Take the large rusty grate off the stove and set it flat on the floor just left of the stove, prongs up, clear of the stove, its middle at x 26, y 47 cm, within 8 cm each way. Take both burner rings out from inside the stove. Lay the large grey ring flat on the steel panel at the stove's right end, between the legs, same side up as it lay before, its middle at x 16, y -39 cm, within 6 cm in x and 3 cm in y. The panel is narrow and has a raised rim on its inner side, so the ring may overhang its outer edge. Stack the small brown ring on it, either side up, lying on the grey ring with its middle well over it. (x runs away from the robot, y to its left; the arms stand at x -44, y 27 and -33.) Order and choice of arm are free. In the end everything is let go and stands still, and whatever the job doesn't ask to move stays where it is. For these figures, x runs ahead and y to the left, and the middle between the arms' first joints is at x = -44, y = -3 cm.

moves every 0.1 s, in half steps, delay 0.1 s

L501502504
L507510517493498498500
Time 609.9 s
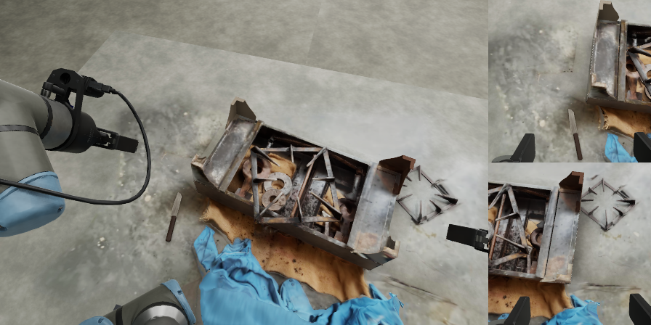C559 R605628287513590542596499472088 L430625339514588546596499472088

L518524537486496495500
L532538558479494493500
L549554574476494494500
L570572589472492495500
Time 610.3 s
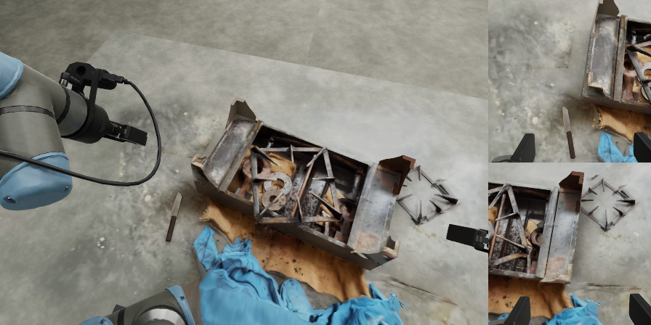C559 R605628287513590542596499472088 L435631348516592537597493475088

L593594597468490498500
L620616598468490504500
L645636591470490510500
L670654576471490514500
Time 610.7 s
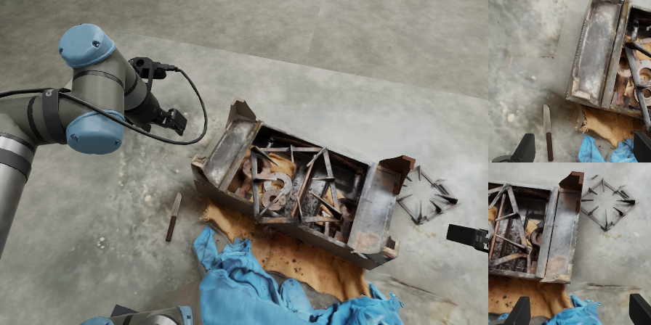C559 R605628287513590542596499472088 L456651365513597518598490483088

L685668556474488517500
L693676533479490522500
L691678511486492525500
L681672488490492525500
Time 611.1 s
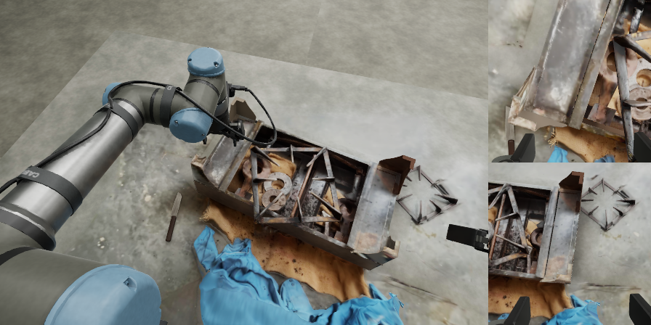C559 R605628287513590542596499472088 L490682372499600505599501490088

L661658473494494522500
L634636466497496519500
L599604467500498515500
L562566477500498508500
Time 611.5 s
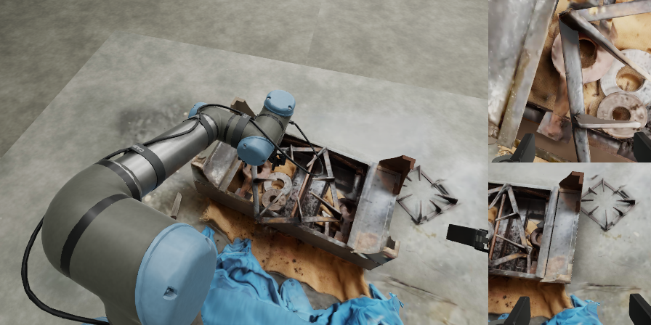C559 R605628287513590542596499472088 L515708367486599502599514493088

L527528491
L508508500
L502500501
hold
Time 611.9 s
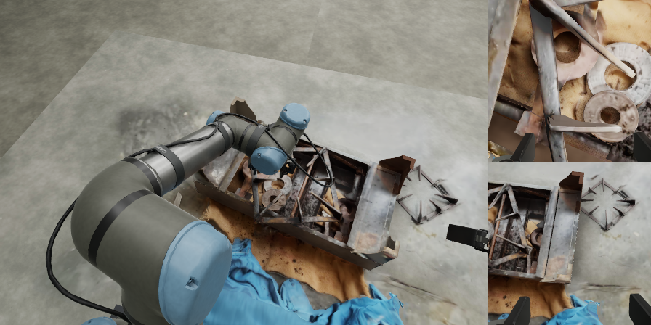C559 R605628287513590542596499472088 L519712366485599502599515493088

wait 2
L500508500
L500518500
L498528499
L498530499
L498520499
L496518499
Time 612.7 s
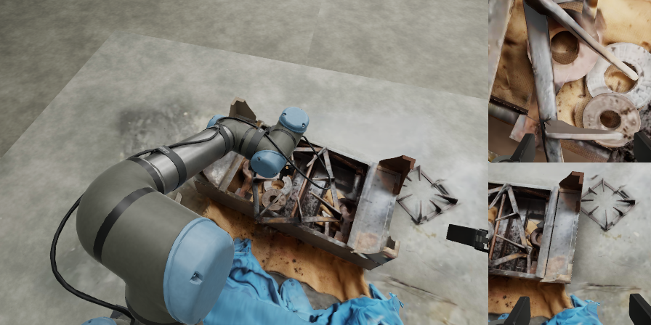C559 R605628287513590542596499472088 L518716366485599502599515493088

L496520499
L494522500
L496520501
L496518499
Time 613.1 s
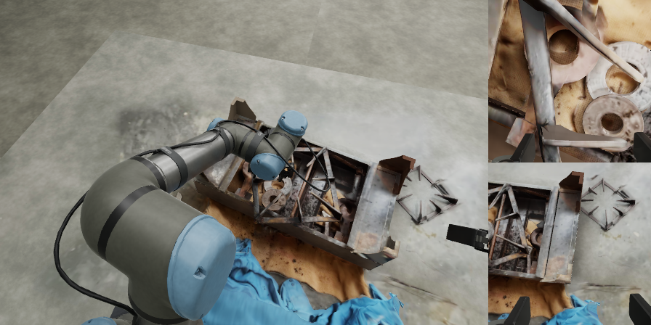C559 R605628287513590542596499472088 L518719366485599502599515493088

L496518499
L496514499
L496514501
L496514499
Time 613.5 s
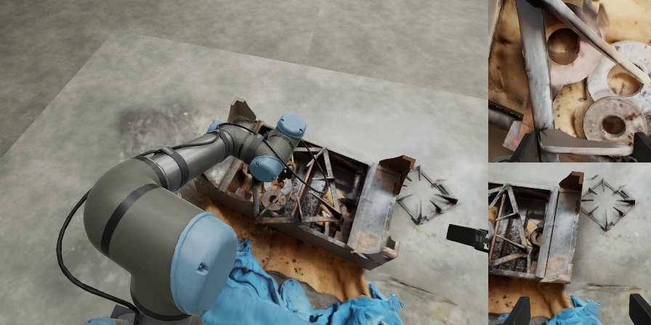C559 R605628287513590542596499472088 L518721366485599502599515493088

L496510499501500502460
L498504499501500502460
L498502501501500502460
L500502500500500500460
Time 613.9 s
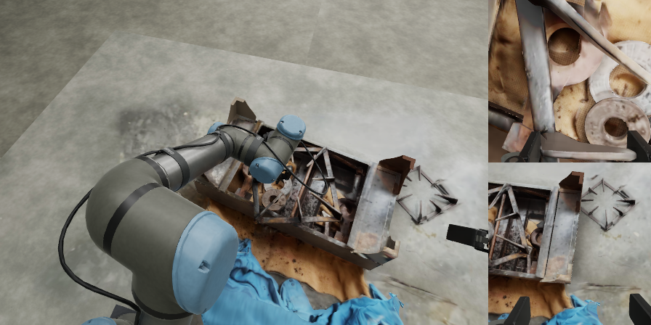C559 R605628287513590542596499472088 L517722366484599502599516493079

L500502500500500500460
L500502500500500500460
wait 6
L499492498
L499484498
L499476498
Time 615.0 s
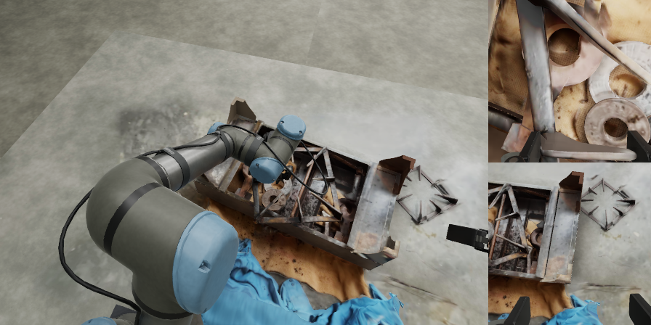C559 R605628287513590542596499472088 L517722365484599502598516493079

L501466502
L501472504
L501482504
L502490506
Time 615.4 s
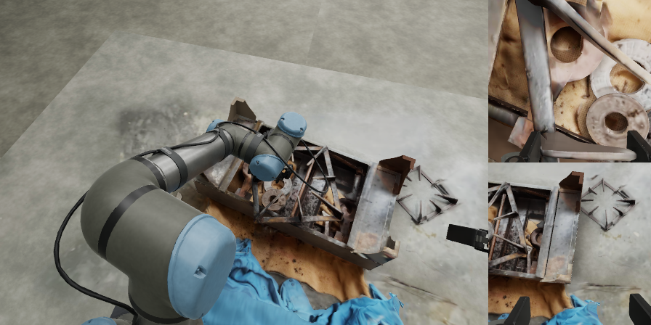C559 R605628287513590542596499472088 L517719365484599501598516493079

L503490503
L501492504
L501494502
L501494502
L501494502
L501494502
L501494502
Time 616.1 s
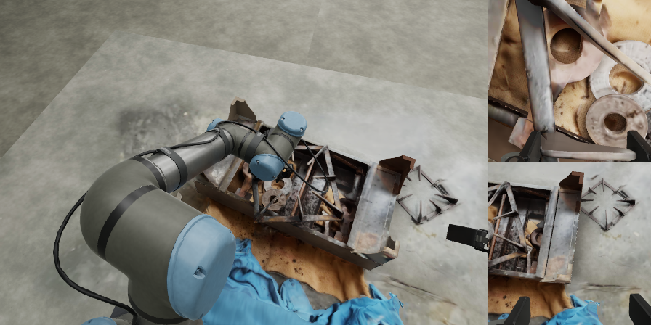C559 R605628287513590542596499472088 L517719365484599502598516493079

hold
hold
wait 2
L471462524500504500490
L405378569499510498490
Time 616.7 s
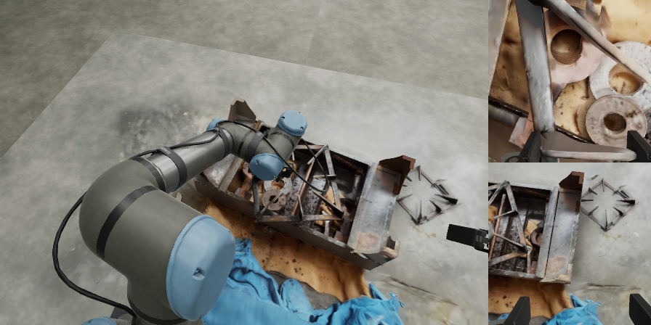C559 R605628287513590542596499472088 L516717366484599502598516493079

L338302600499518498490
L376352571499512498490
L412402536500510500490
L469468508
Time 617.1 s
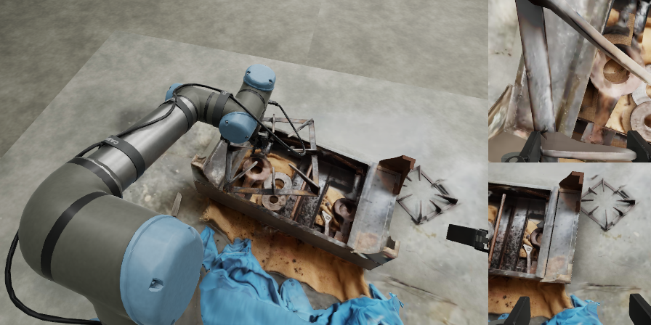C559 R605628287513590542596499472088 L495691379485599503598515485079

L475474509
L502500499
hold
L501504498
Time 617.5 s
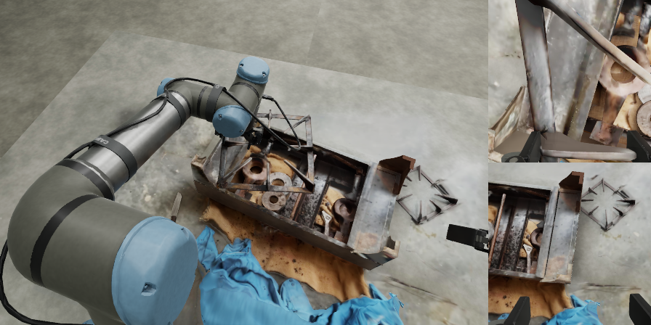C559 R605628287513590542596499472088 L492687380485599503598515484079

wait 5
L492502510
L474500534500504500490
L442498569499508498490
L410496603499514498490
L377498626499516498490
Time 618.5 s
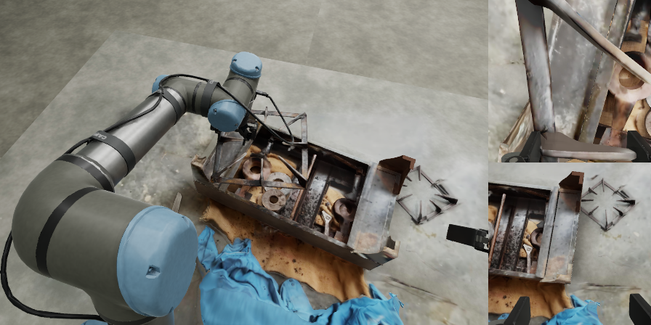C559 R605628287513590542596499472088 L484687390486599503597514479079

L347498641501520498490
L317498645502522499490
L295500640502524499490
L280502628501522502490
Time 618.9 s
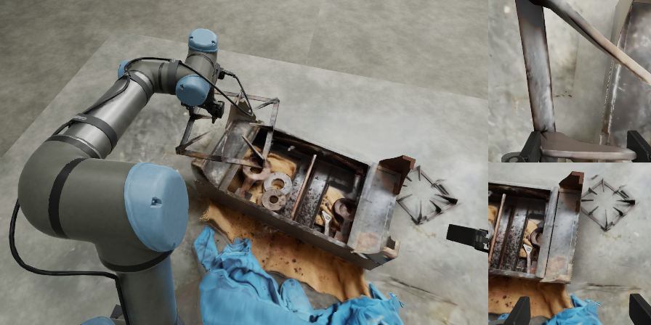C559 R605628287513590542596499472088 L453687415488599506593514466079

L271504611501522502490
L277504593501522502490
L291504571501520502490
L320504553501516502490
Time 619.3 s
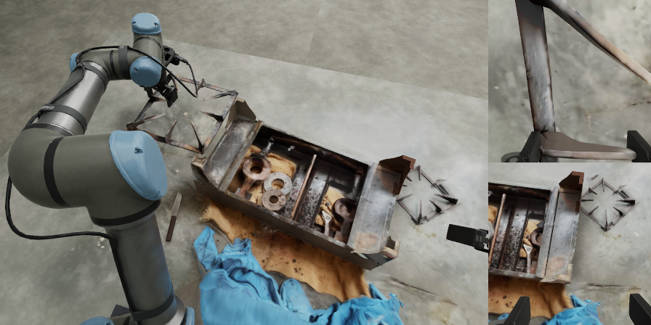C559 R605628287513590542596499472088 L412688433488599508588515454079

L360504534501512504490
L410502520501508502490
L460500507
L488498501
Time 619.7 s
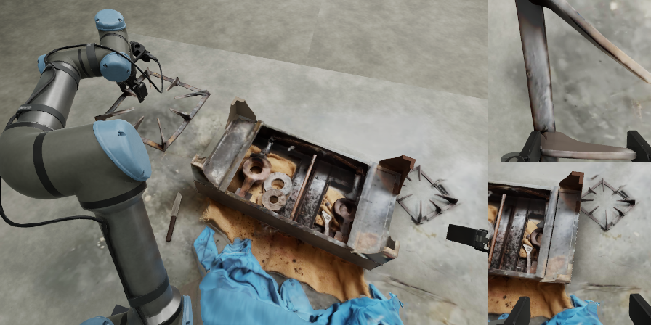C559 R605628287513590542596499472088 L393689438487599509585516449079

hold
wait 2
L497524505
L495588512
L495670518502500501490
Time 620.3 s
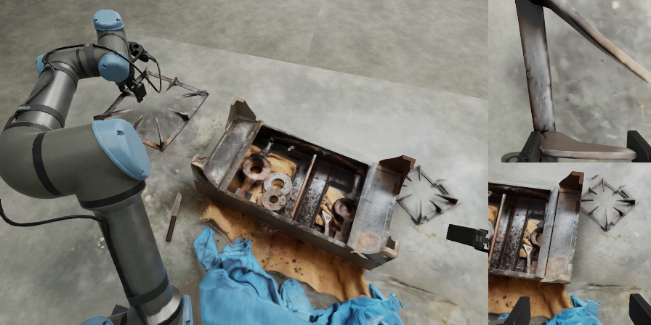C559 R605628287513590542596499472088 L393693439487599509584516449079

L496732509
L499744498
L504716484
L504646482
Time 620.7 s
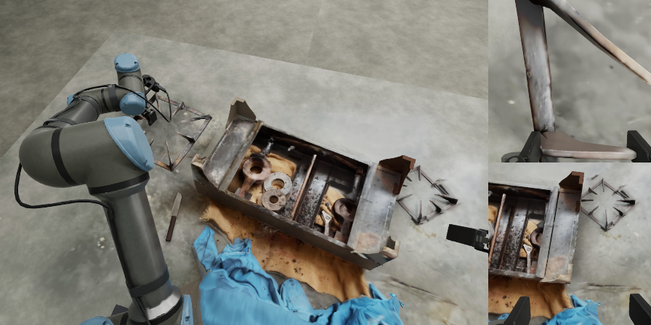C559 R605628287513590542596499472088 L393735439486599510584517449079

L503570489
L501518498
hold
hold
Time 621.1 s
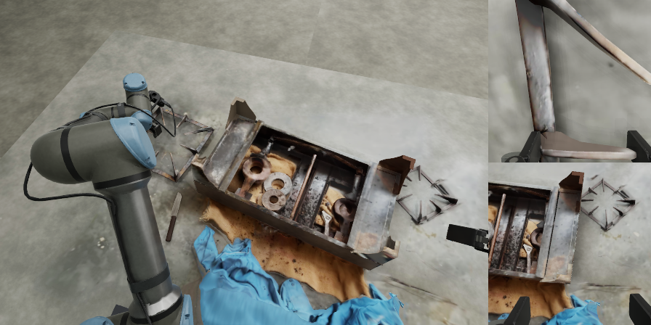C559 R605628287513590542596499472088 L393743438486599510584517449079

hold
L500510500
L500516500
L500522500
L500522500498500499490
L500516500
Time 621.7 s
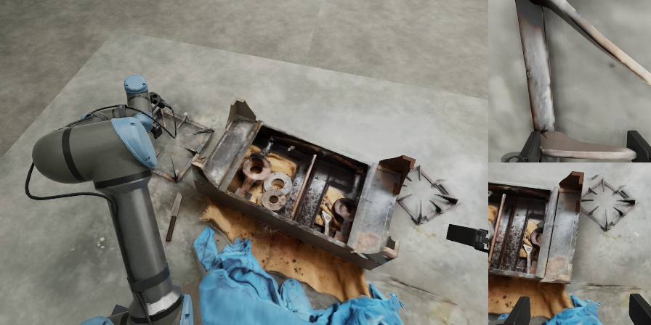C559 R605628287513590542596499472088 L393746437486599509584517449079

L500510500
L498506501
L499504502500500500514
L498502501500500500510
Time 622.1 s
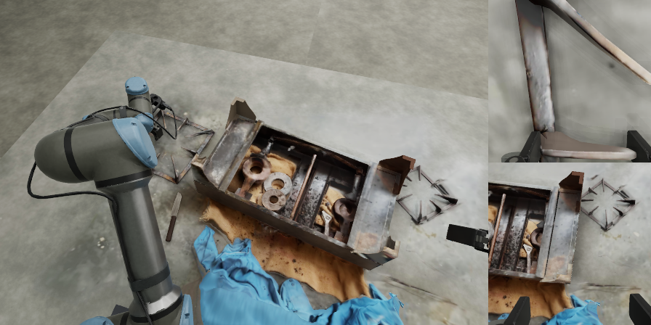C559 R605628287513590542596499472088 L393748437487599509584516449079

L498500501500500500510
L498500501500500500506
hold
hold
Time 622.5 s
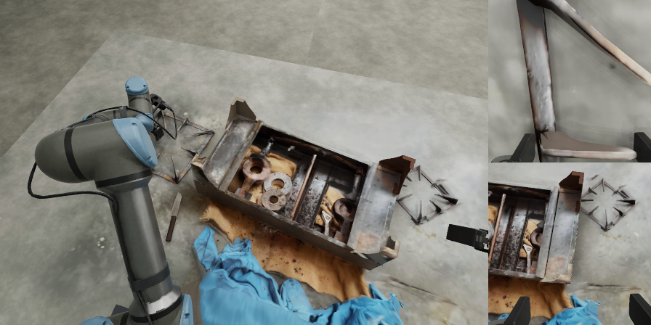C559 R605628287513590542596499472088 L393748438487599509584516449088

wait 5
L502496499
L501490498
L503486497
L502484499
R500500500500500500467 L502486499
R500500500500500500467 L502486501
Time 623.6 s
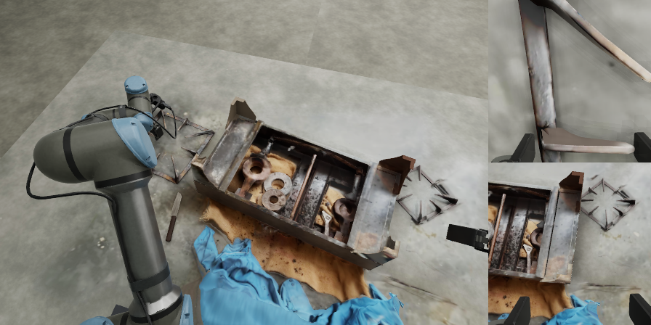C559 R605628287513590542596499472087 L393747437487599508585515449088

R500500500500500500468 L502484501
R500500500500500500483 L504486501
L504484501
L504486499
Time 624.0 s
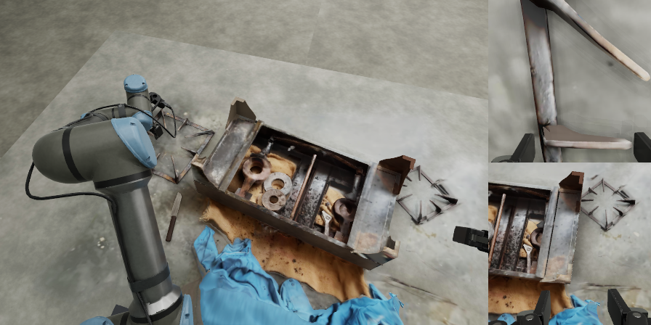C559 R605628287513590542596499472055 L394745437487599508585516449088

L502488499
L502490499
L502490501
L502488501
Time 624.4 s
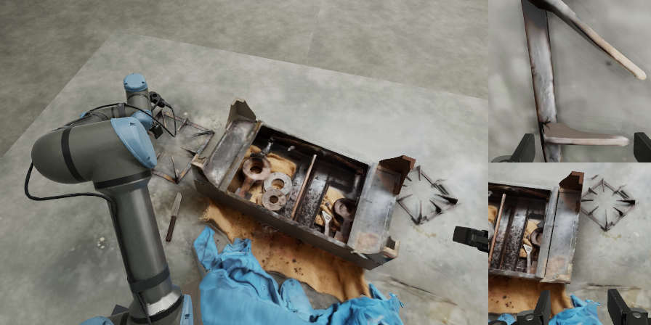C559 R605628287513590542596499472055 L394744437487599508585515449088

L502488501
L502488501
L502488501
L502488501
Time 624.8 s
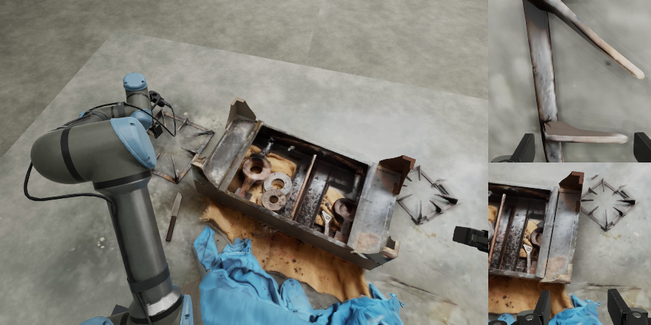C559 R605628287513590542596499472055 L394743437487599508585516449088

L504488499
L504488501
L504488499
L502490501
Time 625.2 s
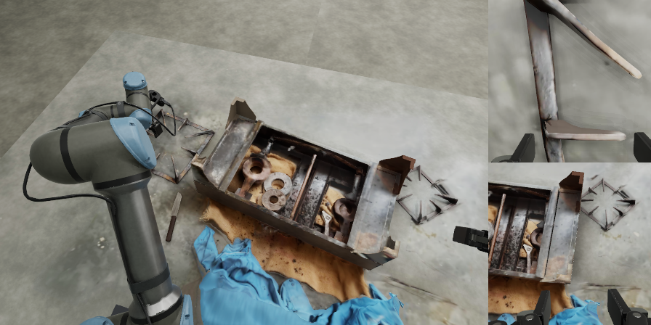C559 R605628287513590542596499472055 L394742437487599508585515449088

L501490502
L502494501
L502494501
L502494501
L500496500
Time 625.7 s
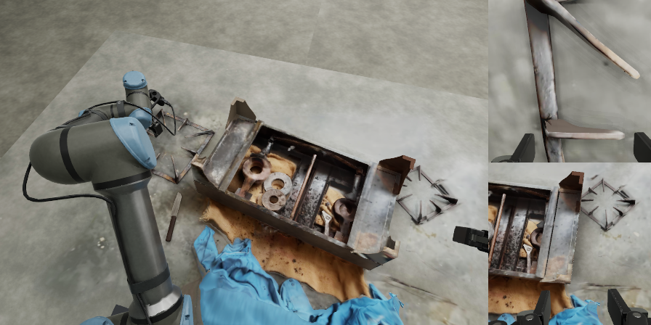C559 R605628287513590542596499472055 L394741437487599508584516449088

hold
hold
L481446491
L445326465
L417224429
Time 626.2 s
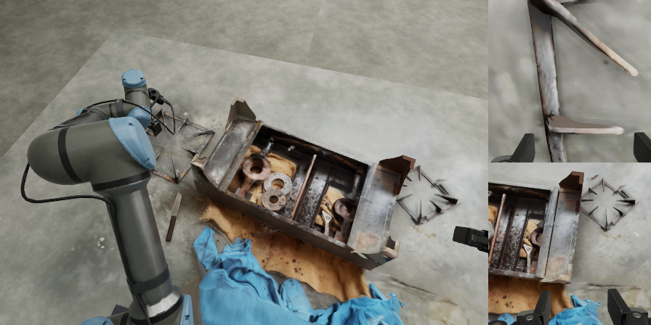C559 R605628287513590542596499472055 L391731435487599508584516449088

L441294441
L464364450
L488454478
L491464482
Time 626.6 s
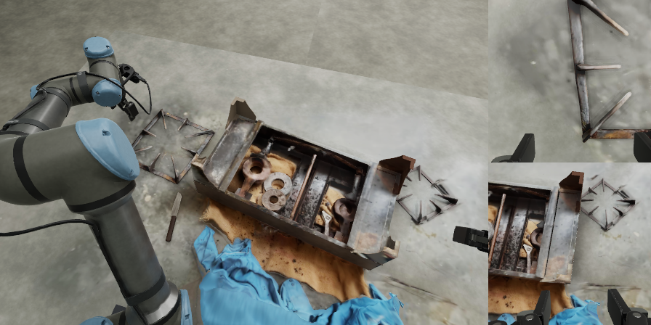C559 R605628287513590542596499472055 L382698425487599509584516449088

L500504500
L500506500
L500504500
L500504500
L500504500
L500504500
L500504500
L500504500
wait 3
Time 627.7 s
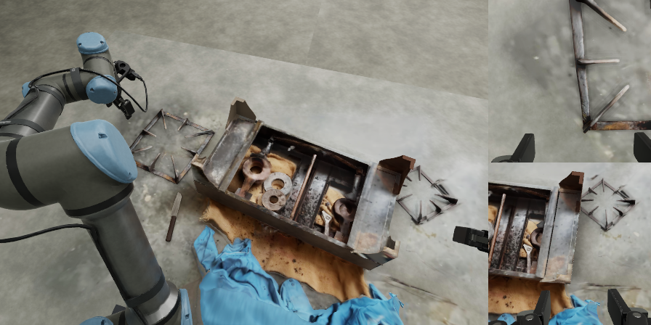C559 R605628287513590542596499472055 L382698425487599509584516449088

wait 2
R498500507500498500500
R492504525498492499500
R485508554493484496500
R475514583488476493500
R466522611485470492500
R454536635485462492500
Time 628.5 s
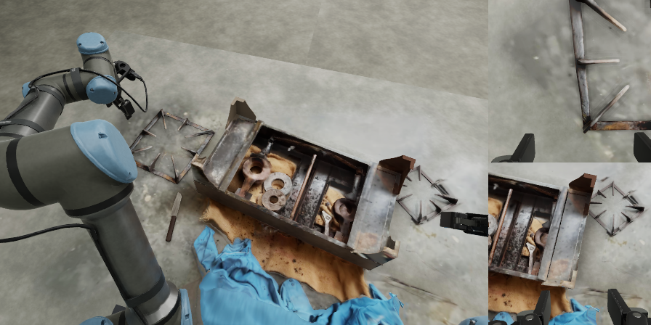C559 R601630300511592538599494485055 L382698425487599509584516449088

R442554652483456490500
R429574666480452489500
R419594675478448489500
R409618678477444490500
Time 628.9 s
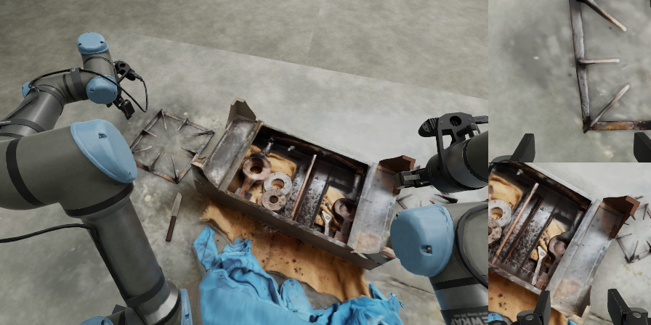C559 R589643330508595529598488515055 L382698425487599509584516449088

R398642677477442490500
R390664667477442490500
R386682653477442492500
R383698635478442494500
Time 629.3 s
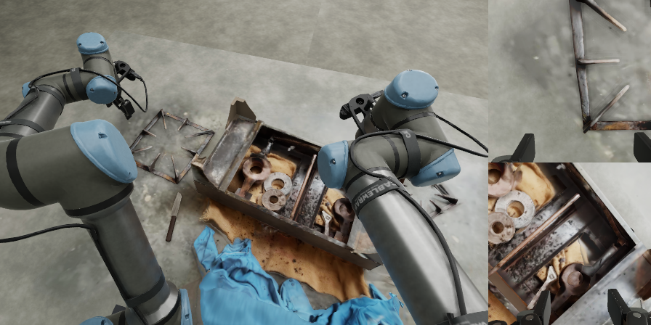C559 R569671360505598517585487551055 L382698425487599509584516449088

R386708616478444496500
R391710594480448495500
R399706573481452497500
R410692551483456498500
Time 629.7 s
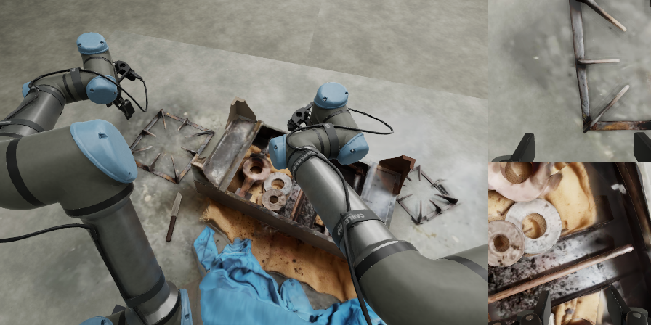C559 R549709379504600505562493578055 L382698425487599509584516449088

R424672535485462500500
R439644521489470499500
R456610512491478498500
R472568505494486500500
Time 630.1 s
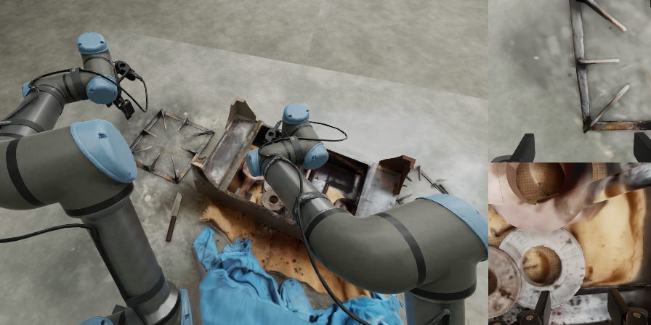C559 R538736384504600498545500589055 L382698425487599509584516449088

R488530503498492499500
R496508501
hold
hold
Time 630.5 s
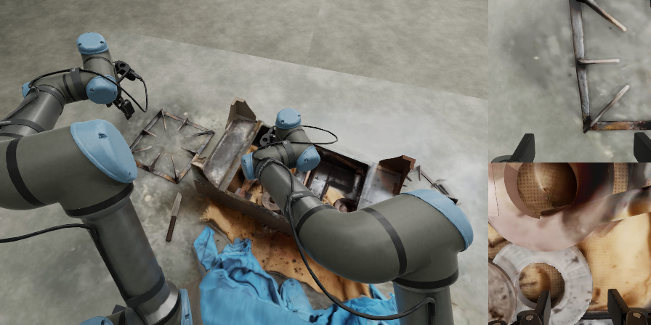C559 R536740384505600497542500591055 L382698425487599509584516449088

hold
R498506501
R498512501501500496500
R496520501502500493500
R497522503502500493500
R500526500
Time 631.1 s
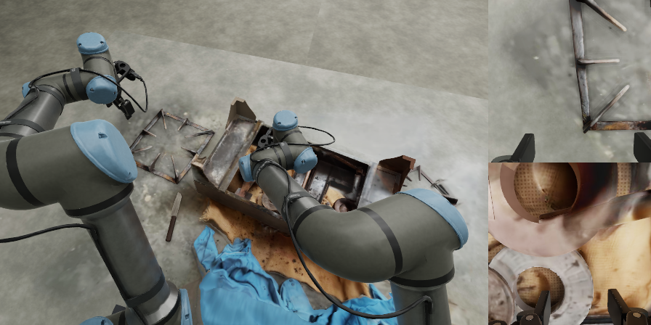C559 R536742384508600498542498591055 L382698425487599509584516449088

R502526499
R500516500
R502512499
R502508499
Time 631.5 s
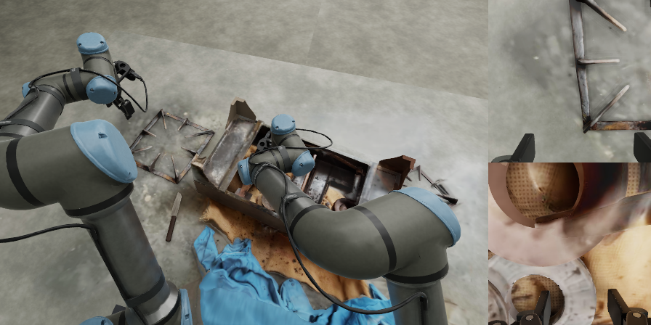C559 R536745384508600498542498591055 L382698425487599509584516449088

R502508499500502500460
R502504499500502500460
R502502499500502500460
R502502499500500500461
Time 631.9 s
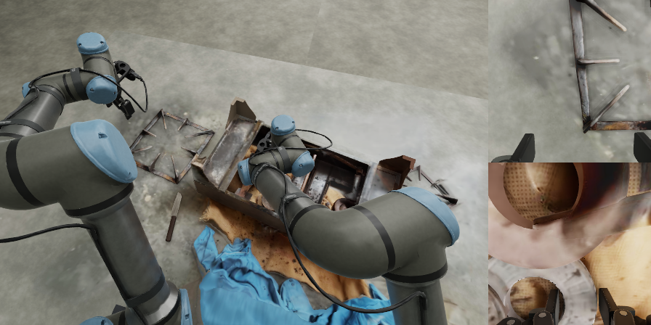C559 R536746384508600498542498591032 L382698425487599509584516449088

R502502499500500500469
R502502499500500500469
R502502499500500500469
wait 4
R506500492
R510500489
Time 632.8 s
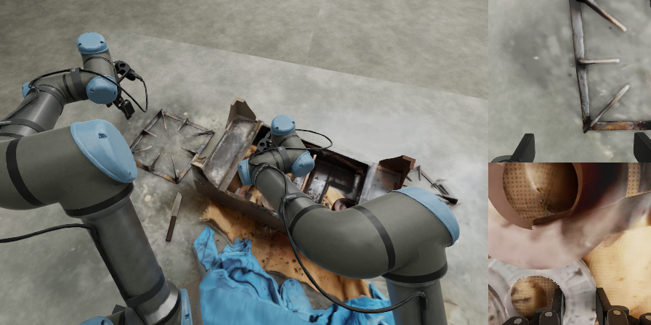C559 R536746384508600499542498591032 L382698425487599509584516449088

R510500489
R508498492
R510498489
R511496489
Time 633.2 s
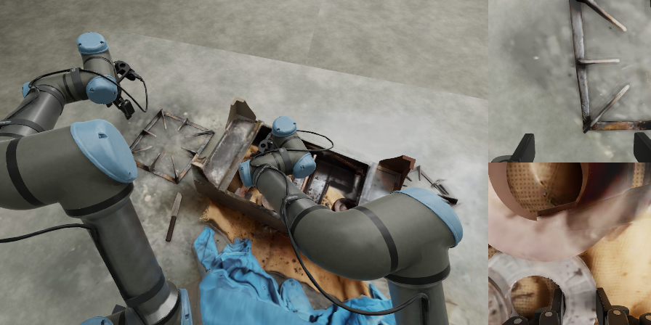C559 R537746383508600499542498591032 L382698425487599509584516449088

R510496491
R509496494
R506490492
R508484492
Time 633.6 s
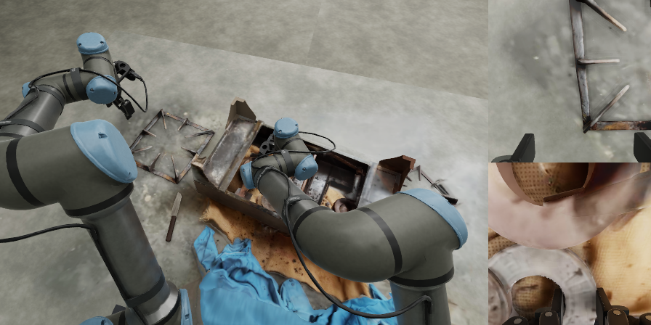C559 R538746381508600498542498591032 L382698425487599509584516449088

R507476494
R504472499
R502480501
R501488502
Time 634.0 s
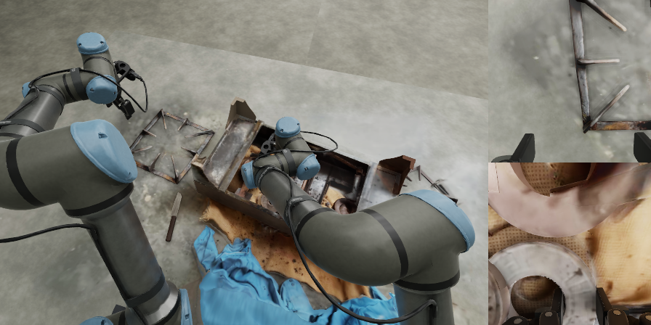C559 R539743380509600498542498591032 L382698425487599509584516449088

R501494504
R501494502
R501494502
R501496502
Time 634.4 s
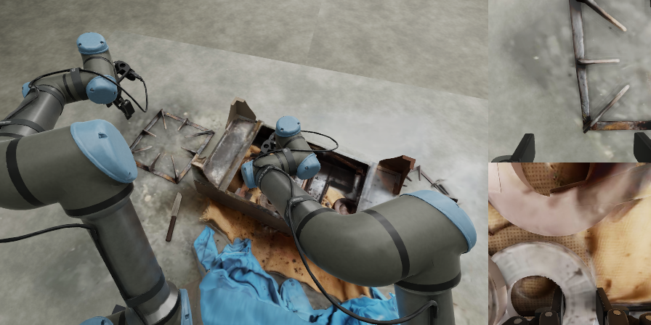C559 R539742380508600498542498591032 L382698425487599509584516449088

R501496502
R501496502
R501496502
R501496502
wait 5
R499442502502500506490
R499330502502500516490
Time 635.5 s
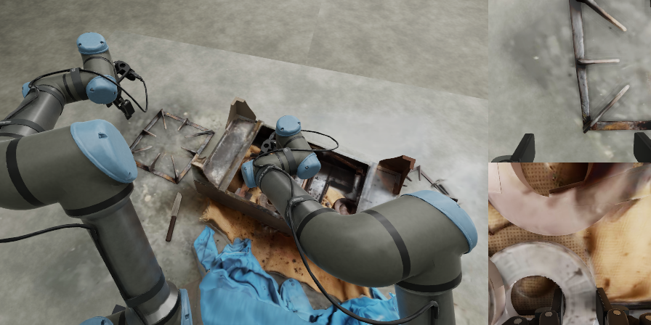C559 R539741380508600498542498591032 L382698425487599509584516449088

R498284501504500522490
R499356498504500514490
R499460498
hold
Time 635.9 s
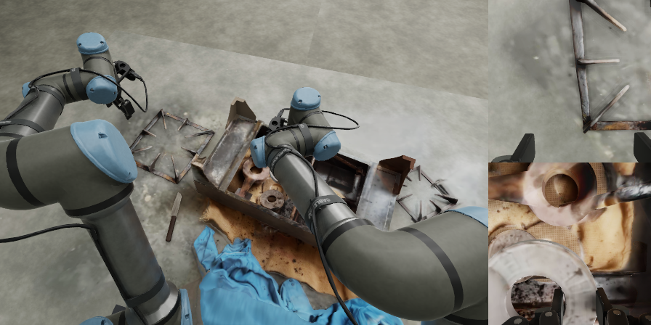C559 R539713381499600501542500591032 L382698425487599509584516449088

R498504499
R498504499
R498504499
R498504499
R498504499
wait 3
R542502495
R652502480
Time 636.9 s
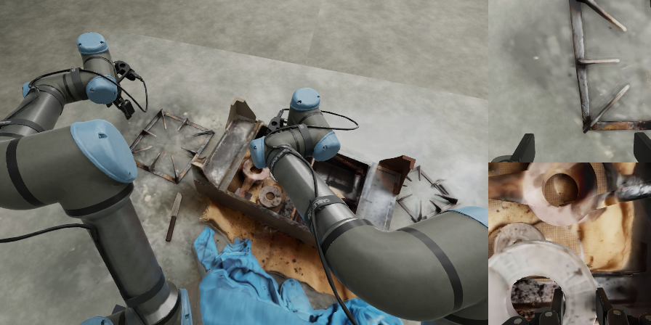C559 R540713380499600501542500591032 L382698425487599509584516449088

R785500444
R728494453
R755496415499500498490
R770496380
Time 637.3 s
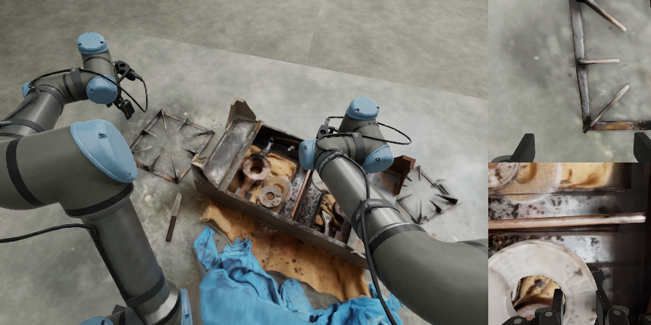C559 R579714372499600500542500591032 L382698425487599509584516449088

R739498388
R677496396
R616498423
R598498432
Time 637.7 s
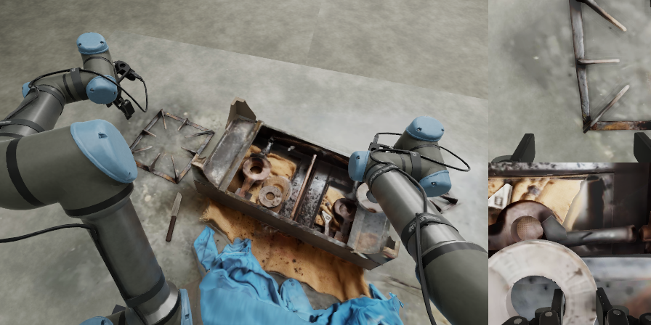C559 R621714350500600499543501590032 L382698425487599509584516449088

R522496484
hold
hold
R502496501
hold
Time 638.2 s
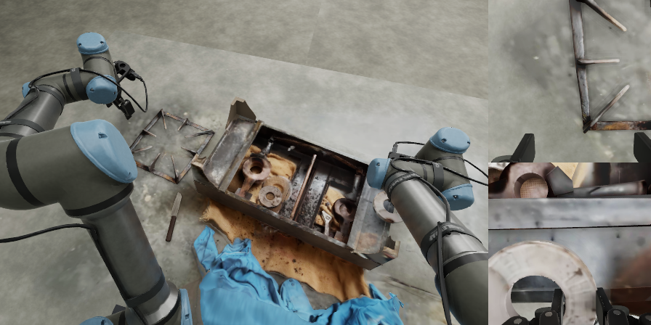C559 R624714348500600500542500591032 L382698425487599509584516449088

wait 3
R500506500
R498514499
R498524499
R497528497498500499490
R497522497
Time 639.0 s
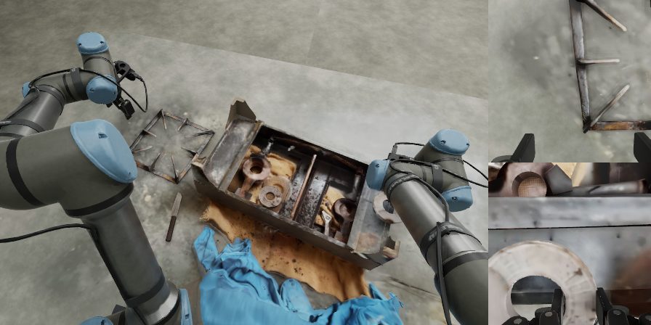C559 R624717348500600500542500591032 L382698425487599509584516449088

R495520497
R498522499
R498522499
R498518499
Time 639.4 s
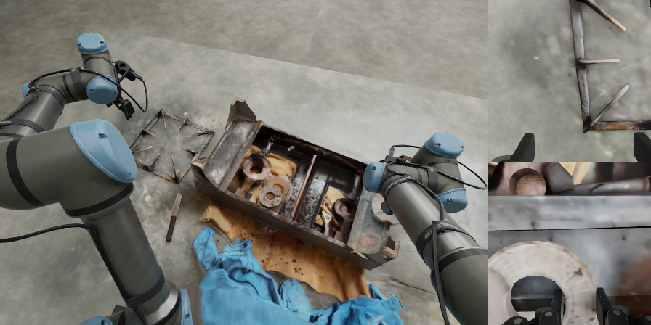C559 R624720348501600500542500591032 L382698425487599509584516449088

R497514497
R498510499500502500514
R498506499500502500513
R498504499500500500514
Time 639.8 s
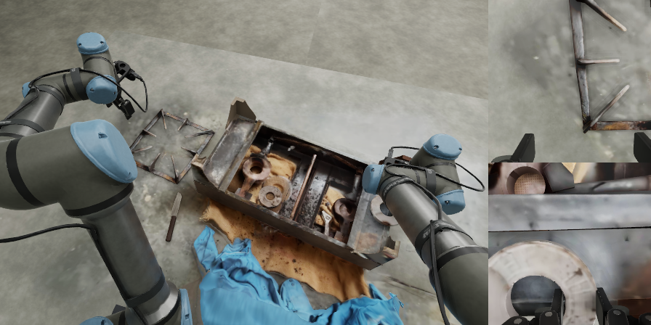C559 R624721348501600500543500590036 L382698425487599509584516449088

R498504499498500501510
R498504499
R498504499
R498506499
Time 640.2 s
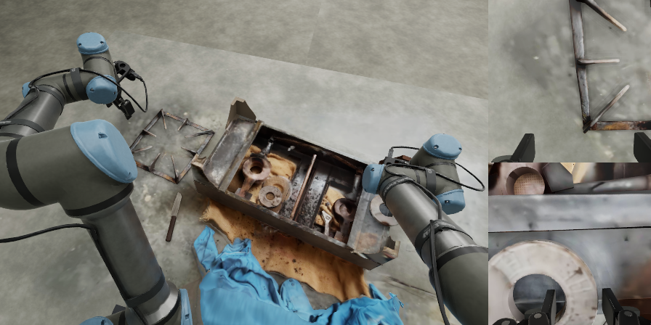C559 R624721348501600500543500590045 L382698425487599509584516449088

R498506499
R498504499
R498504499
hold
R499496498
R498490499
R498480499
R499472502
R501472502
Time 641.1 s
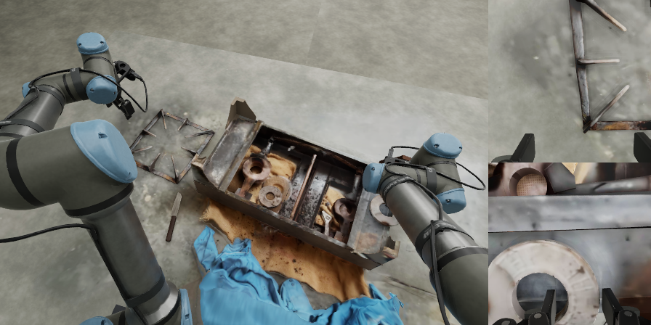C559 R624719347500600499543501590045 L382698425487599509584516449088

R501472502
R501480502
R500488500
hold
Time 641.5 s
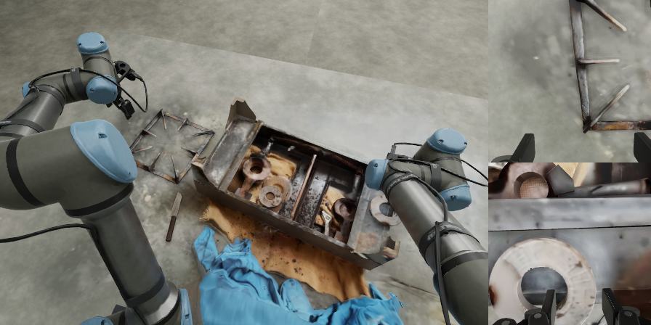C559 R624715347500600499543501590045 L382698425487599509584516449088

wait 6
R477500514
R414500548
R323498587
R235500609
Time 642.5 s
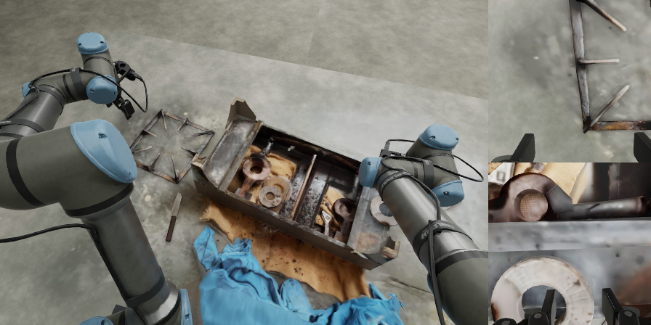C559 R610714355500600500543500590045 L382698425487599509584516449088

R308502571
R282502559
R245504544
R272502539
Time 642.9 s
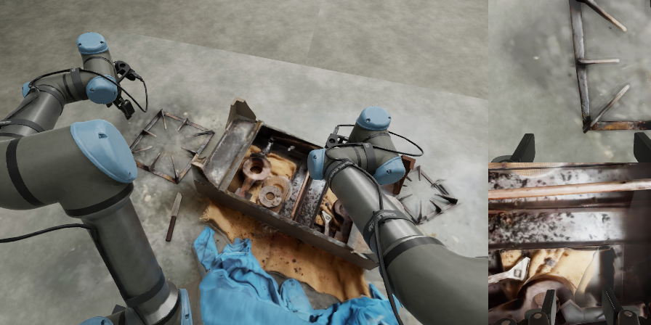C559 R565714368500600500543500590045 L382698425487599509584516449088

R296504513
R318502500
R311502497
R416504496
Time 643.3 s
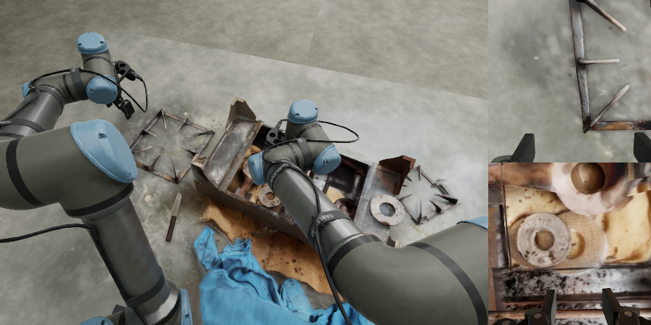C559 R529714369500600499543500590045 L382698425487599509584516449088

R481504497
R500504500
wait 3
R497556503
R497656503498500492500
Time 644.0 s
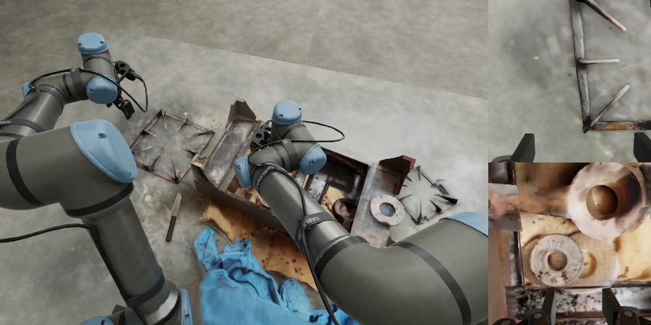C559 R527716369500600499543500590045 L382698425487599509584516449088

R498696499497500490500
R501630496497500490500
R501540496
hold
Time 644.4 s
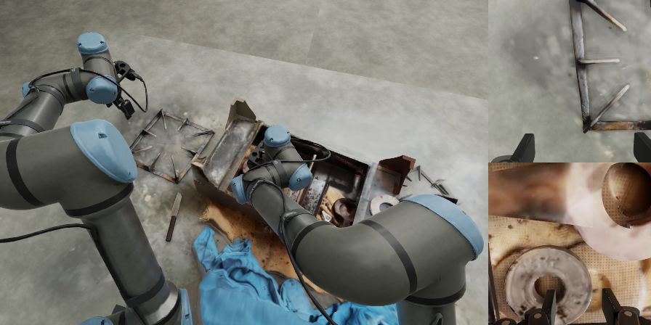C559 R527740369505600498543499590045 L382698425487599509584516449088

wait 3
R500506500499500502500
R500512500495500505500
R501520502493500506500
R501522502493500504500
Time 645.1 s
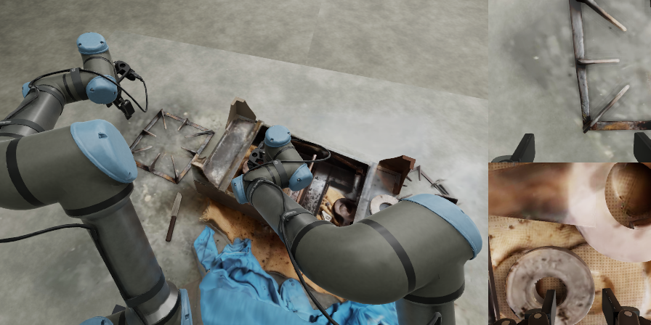C559 R526742369503600496543502590045 L382698425487599509584516449088

R502518501
R502516499
R502516499
R502518499
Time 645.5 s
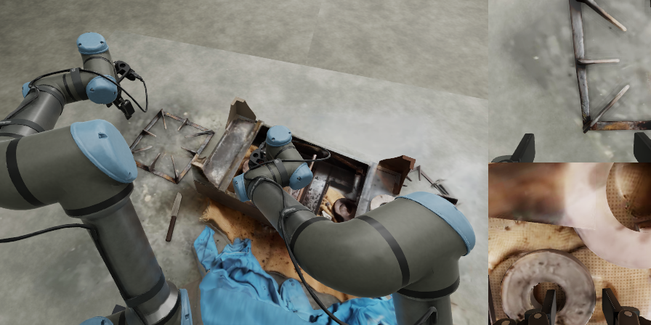C559 R527745369502600494543504590045 L382698425487599509584516449088

R501514498
R501512498
R502512499
R502510499
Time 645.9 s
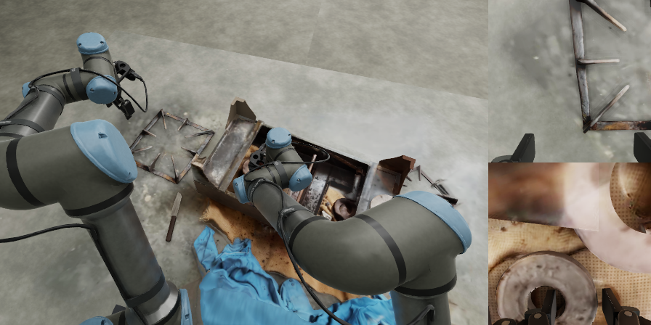C559 R527747369502600494543504590045 L382698425487599509584516449088

R500506500501500502460
R500502500501500502460
R502502499500500500460
R502500499500500500467
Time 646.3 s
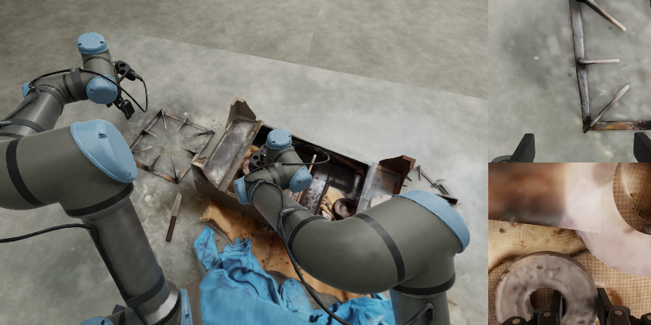C559 R526748369501600494543504590033 L382698425487599509584516449088

R502500499500500500467
R500500500500500500467
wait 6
R500492500
R500484500
R501474502
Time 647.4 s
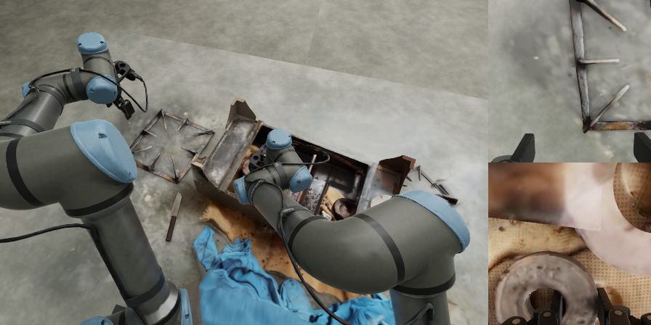C559 R527747368502600494543505590033 L382698425487599509584516449088

R499470502
R499478502
R501488502
R501496502
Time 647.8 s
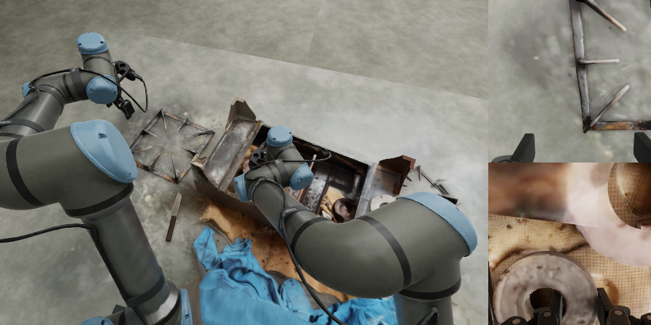C559 R527744368502600494543504590033 L382698425487599509584516449088

R501496502
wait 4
R497436505502500501490
R497320505509500502490
R500274500511500503490
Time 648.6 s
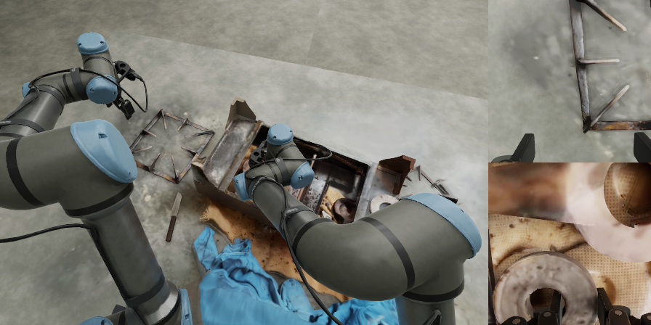C559 R527732369501600496543503590033 L382698425487599509584516449088

R501352496509500502490
R499458496
hold
R499504498
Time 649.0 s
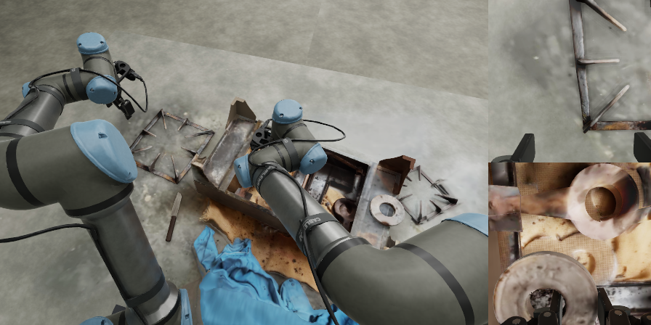C559 R527713369500600500543500590033 L382698425487599509584516449088

R499504498
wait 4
R527500501
R604498503
R709496498
R795490479501500498490
R710492479
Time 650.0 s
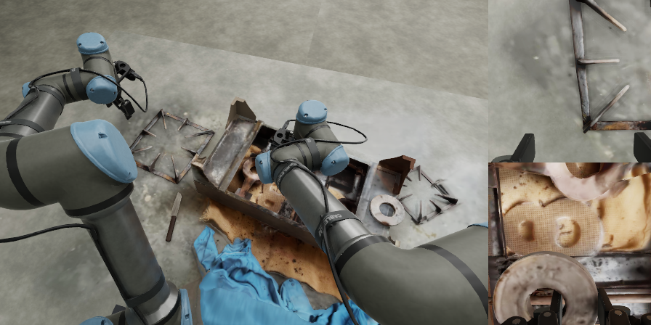C559 R557714368501600499543500590033 L382698425487599509584516449088

R724492454
R746494428
R716494433
R679492427499500498490
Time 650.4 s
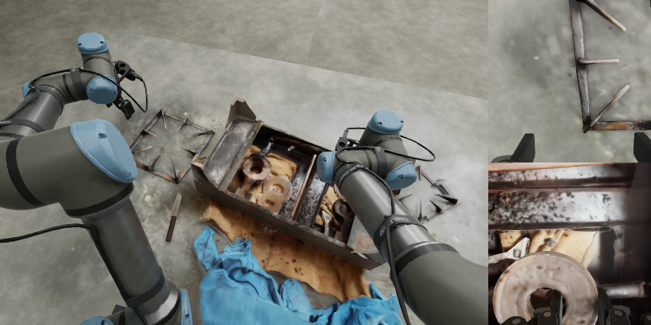C559 R600713356502600499543500590033 L382698425487599509584516449088

R655494423
R658494418
R569494463
R517494493
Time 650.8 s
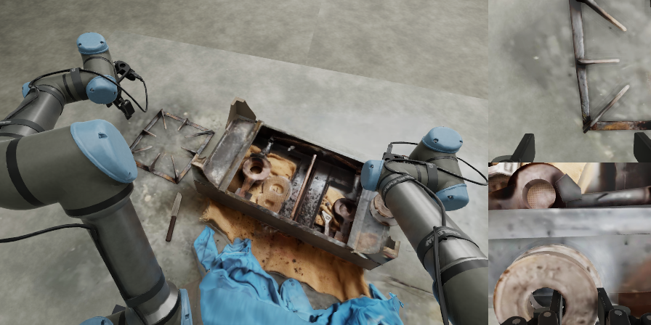C559 R622713345502600499543500590033 L382698425487599509584516449088

R502496499
R502496499
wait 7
R500508500
R500516500498500499490
R500524500
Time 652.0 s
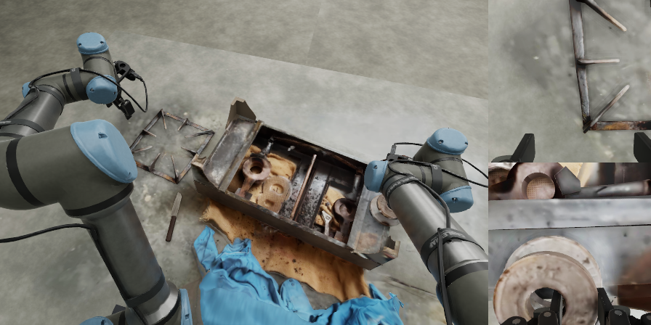C559 R623713345503600499543499590033 L382698425487599509584516449088

R500526500
R499522502
R498518501
R498516501
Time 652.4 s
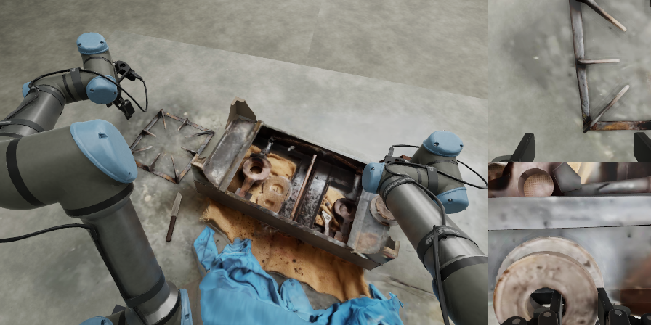C559 R623716345503600499543500590033 L382698425487599509584516449088

R498512499499500498514
R498508499499500498512
R498504499498500499512
R498502501498500501508
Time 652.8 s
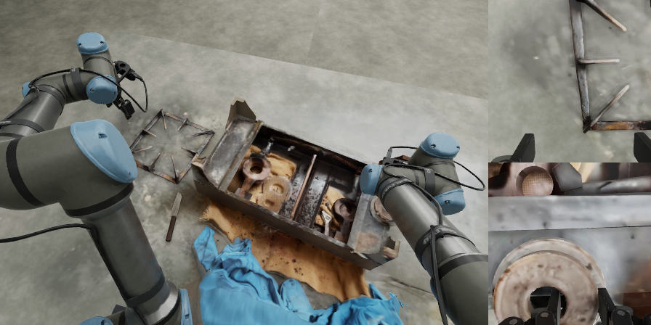C559 R623718345504600498543500590046 L382698425487599509584516449088

hold
R498504501
R498504501
R498504501
hold
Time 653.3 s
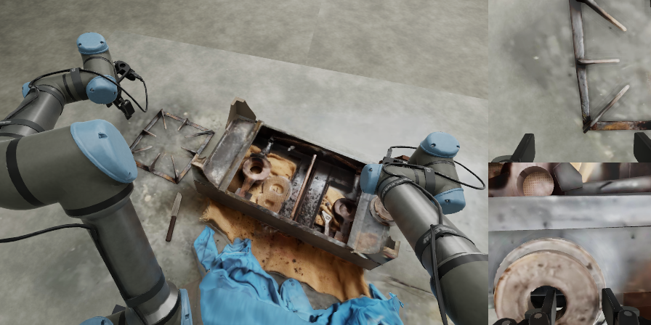C559 R623718345504600498543500590045 L382698425487599509584516449088

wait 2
R500494500
R500486500
R500478500
R499472502
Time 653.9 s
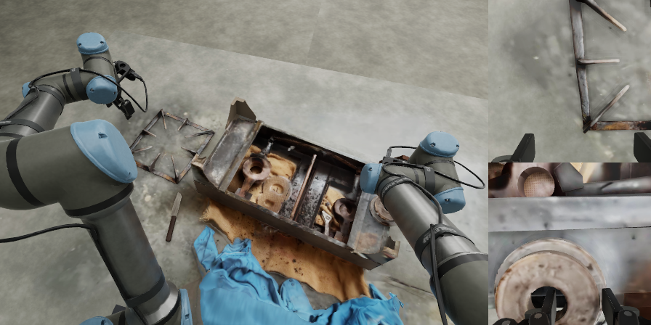C559 R623716345504600497543501590045 L382698425487599509584516449088

R498470501
R498470501
R500480500
R501490502
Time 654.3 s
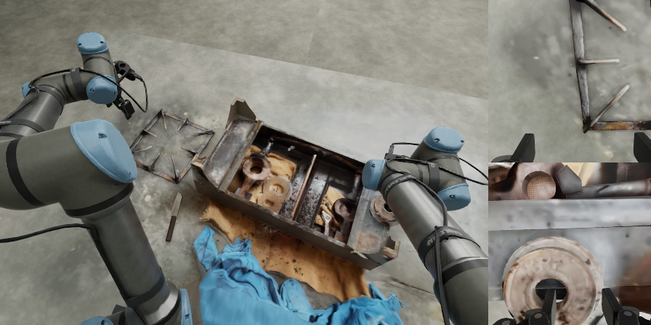C559 R622712345504600497543501590045 L382698425487599509584516449088

hold
hold
R505460497
R516374481
R525294462
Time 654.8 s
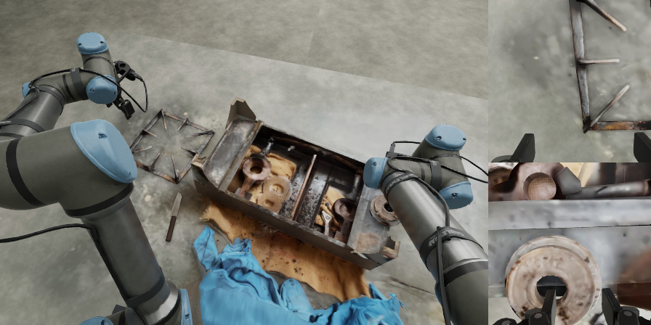C559 R623705345504600497543501590045 L382698425487599509584516449088

R523306456
R513394472
R506472490
hold
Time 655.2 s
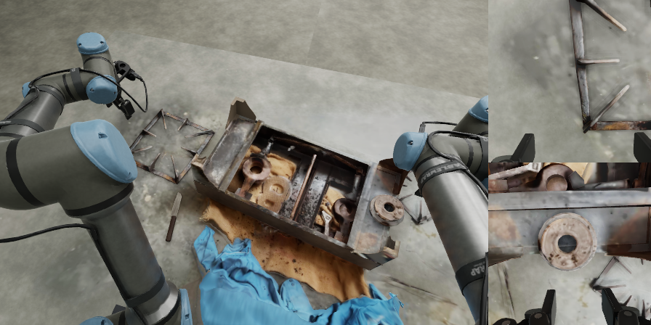C559 R626680339504600498543501590045 L382698425487599509584516449088

hold
hold
hold
hold
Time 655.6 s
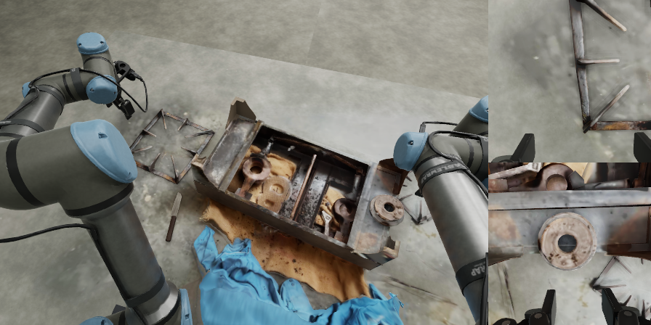C559 R626680339504600498543501590045 L382698425487599509584516449088

hold
hold
hold
hold
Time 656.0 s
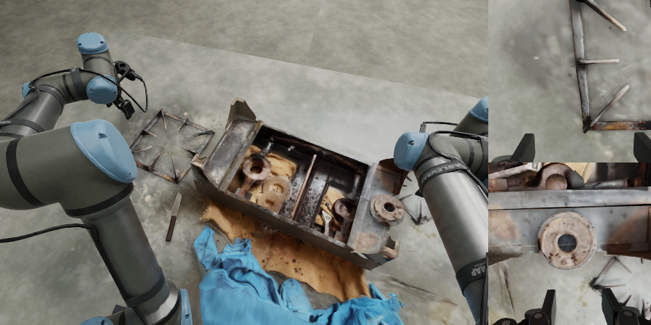C559 R626680339504600498543501590045 L382698425487599509584516449088

hold
hold
hold
hold
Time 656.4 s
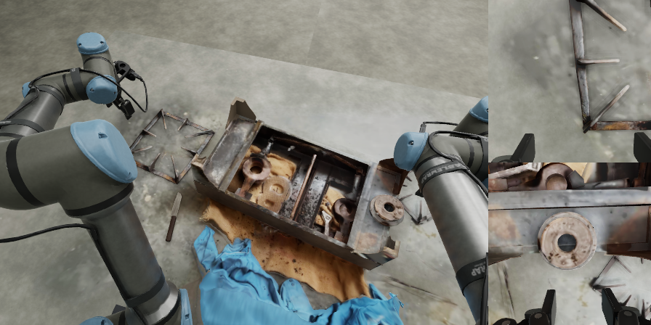C559 R626680339504600498543501590045 L382698425487599509584516449088

done
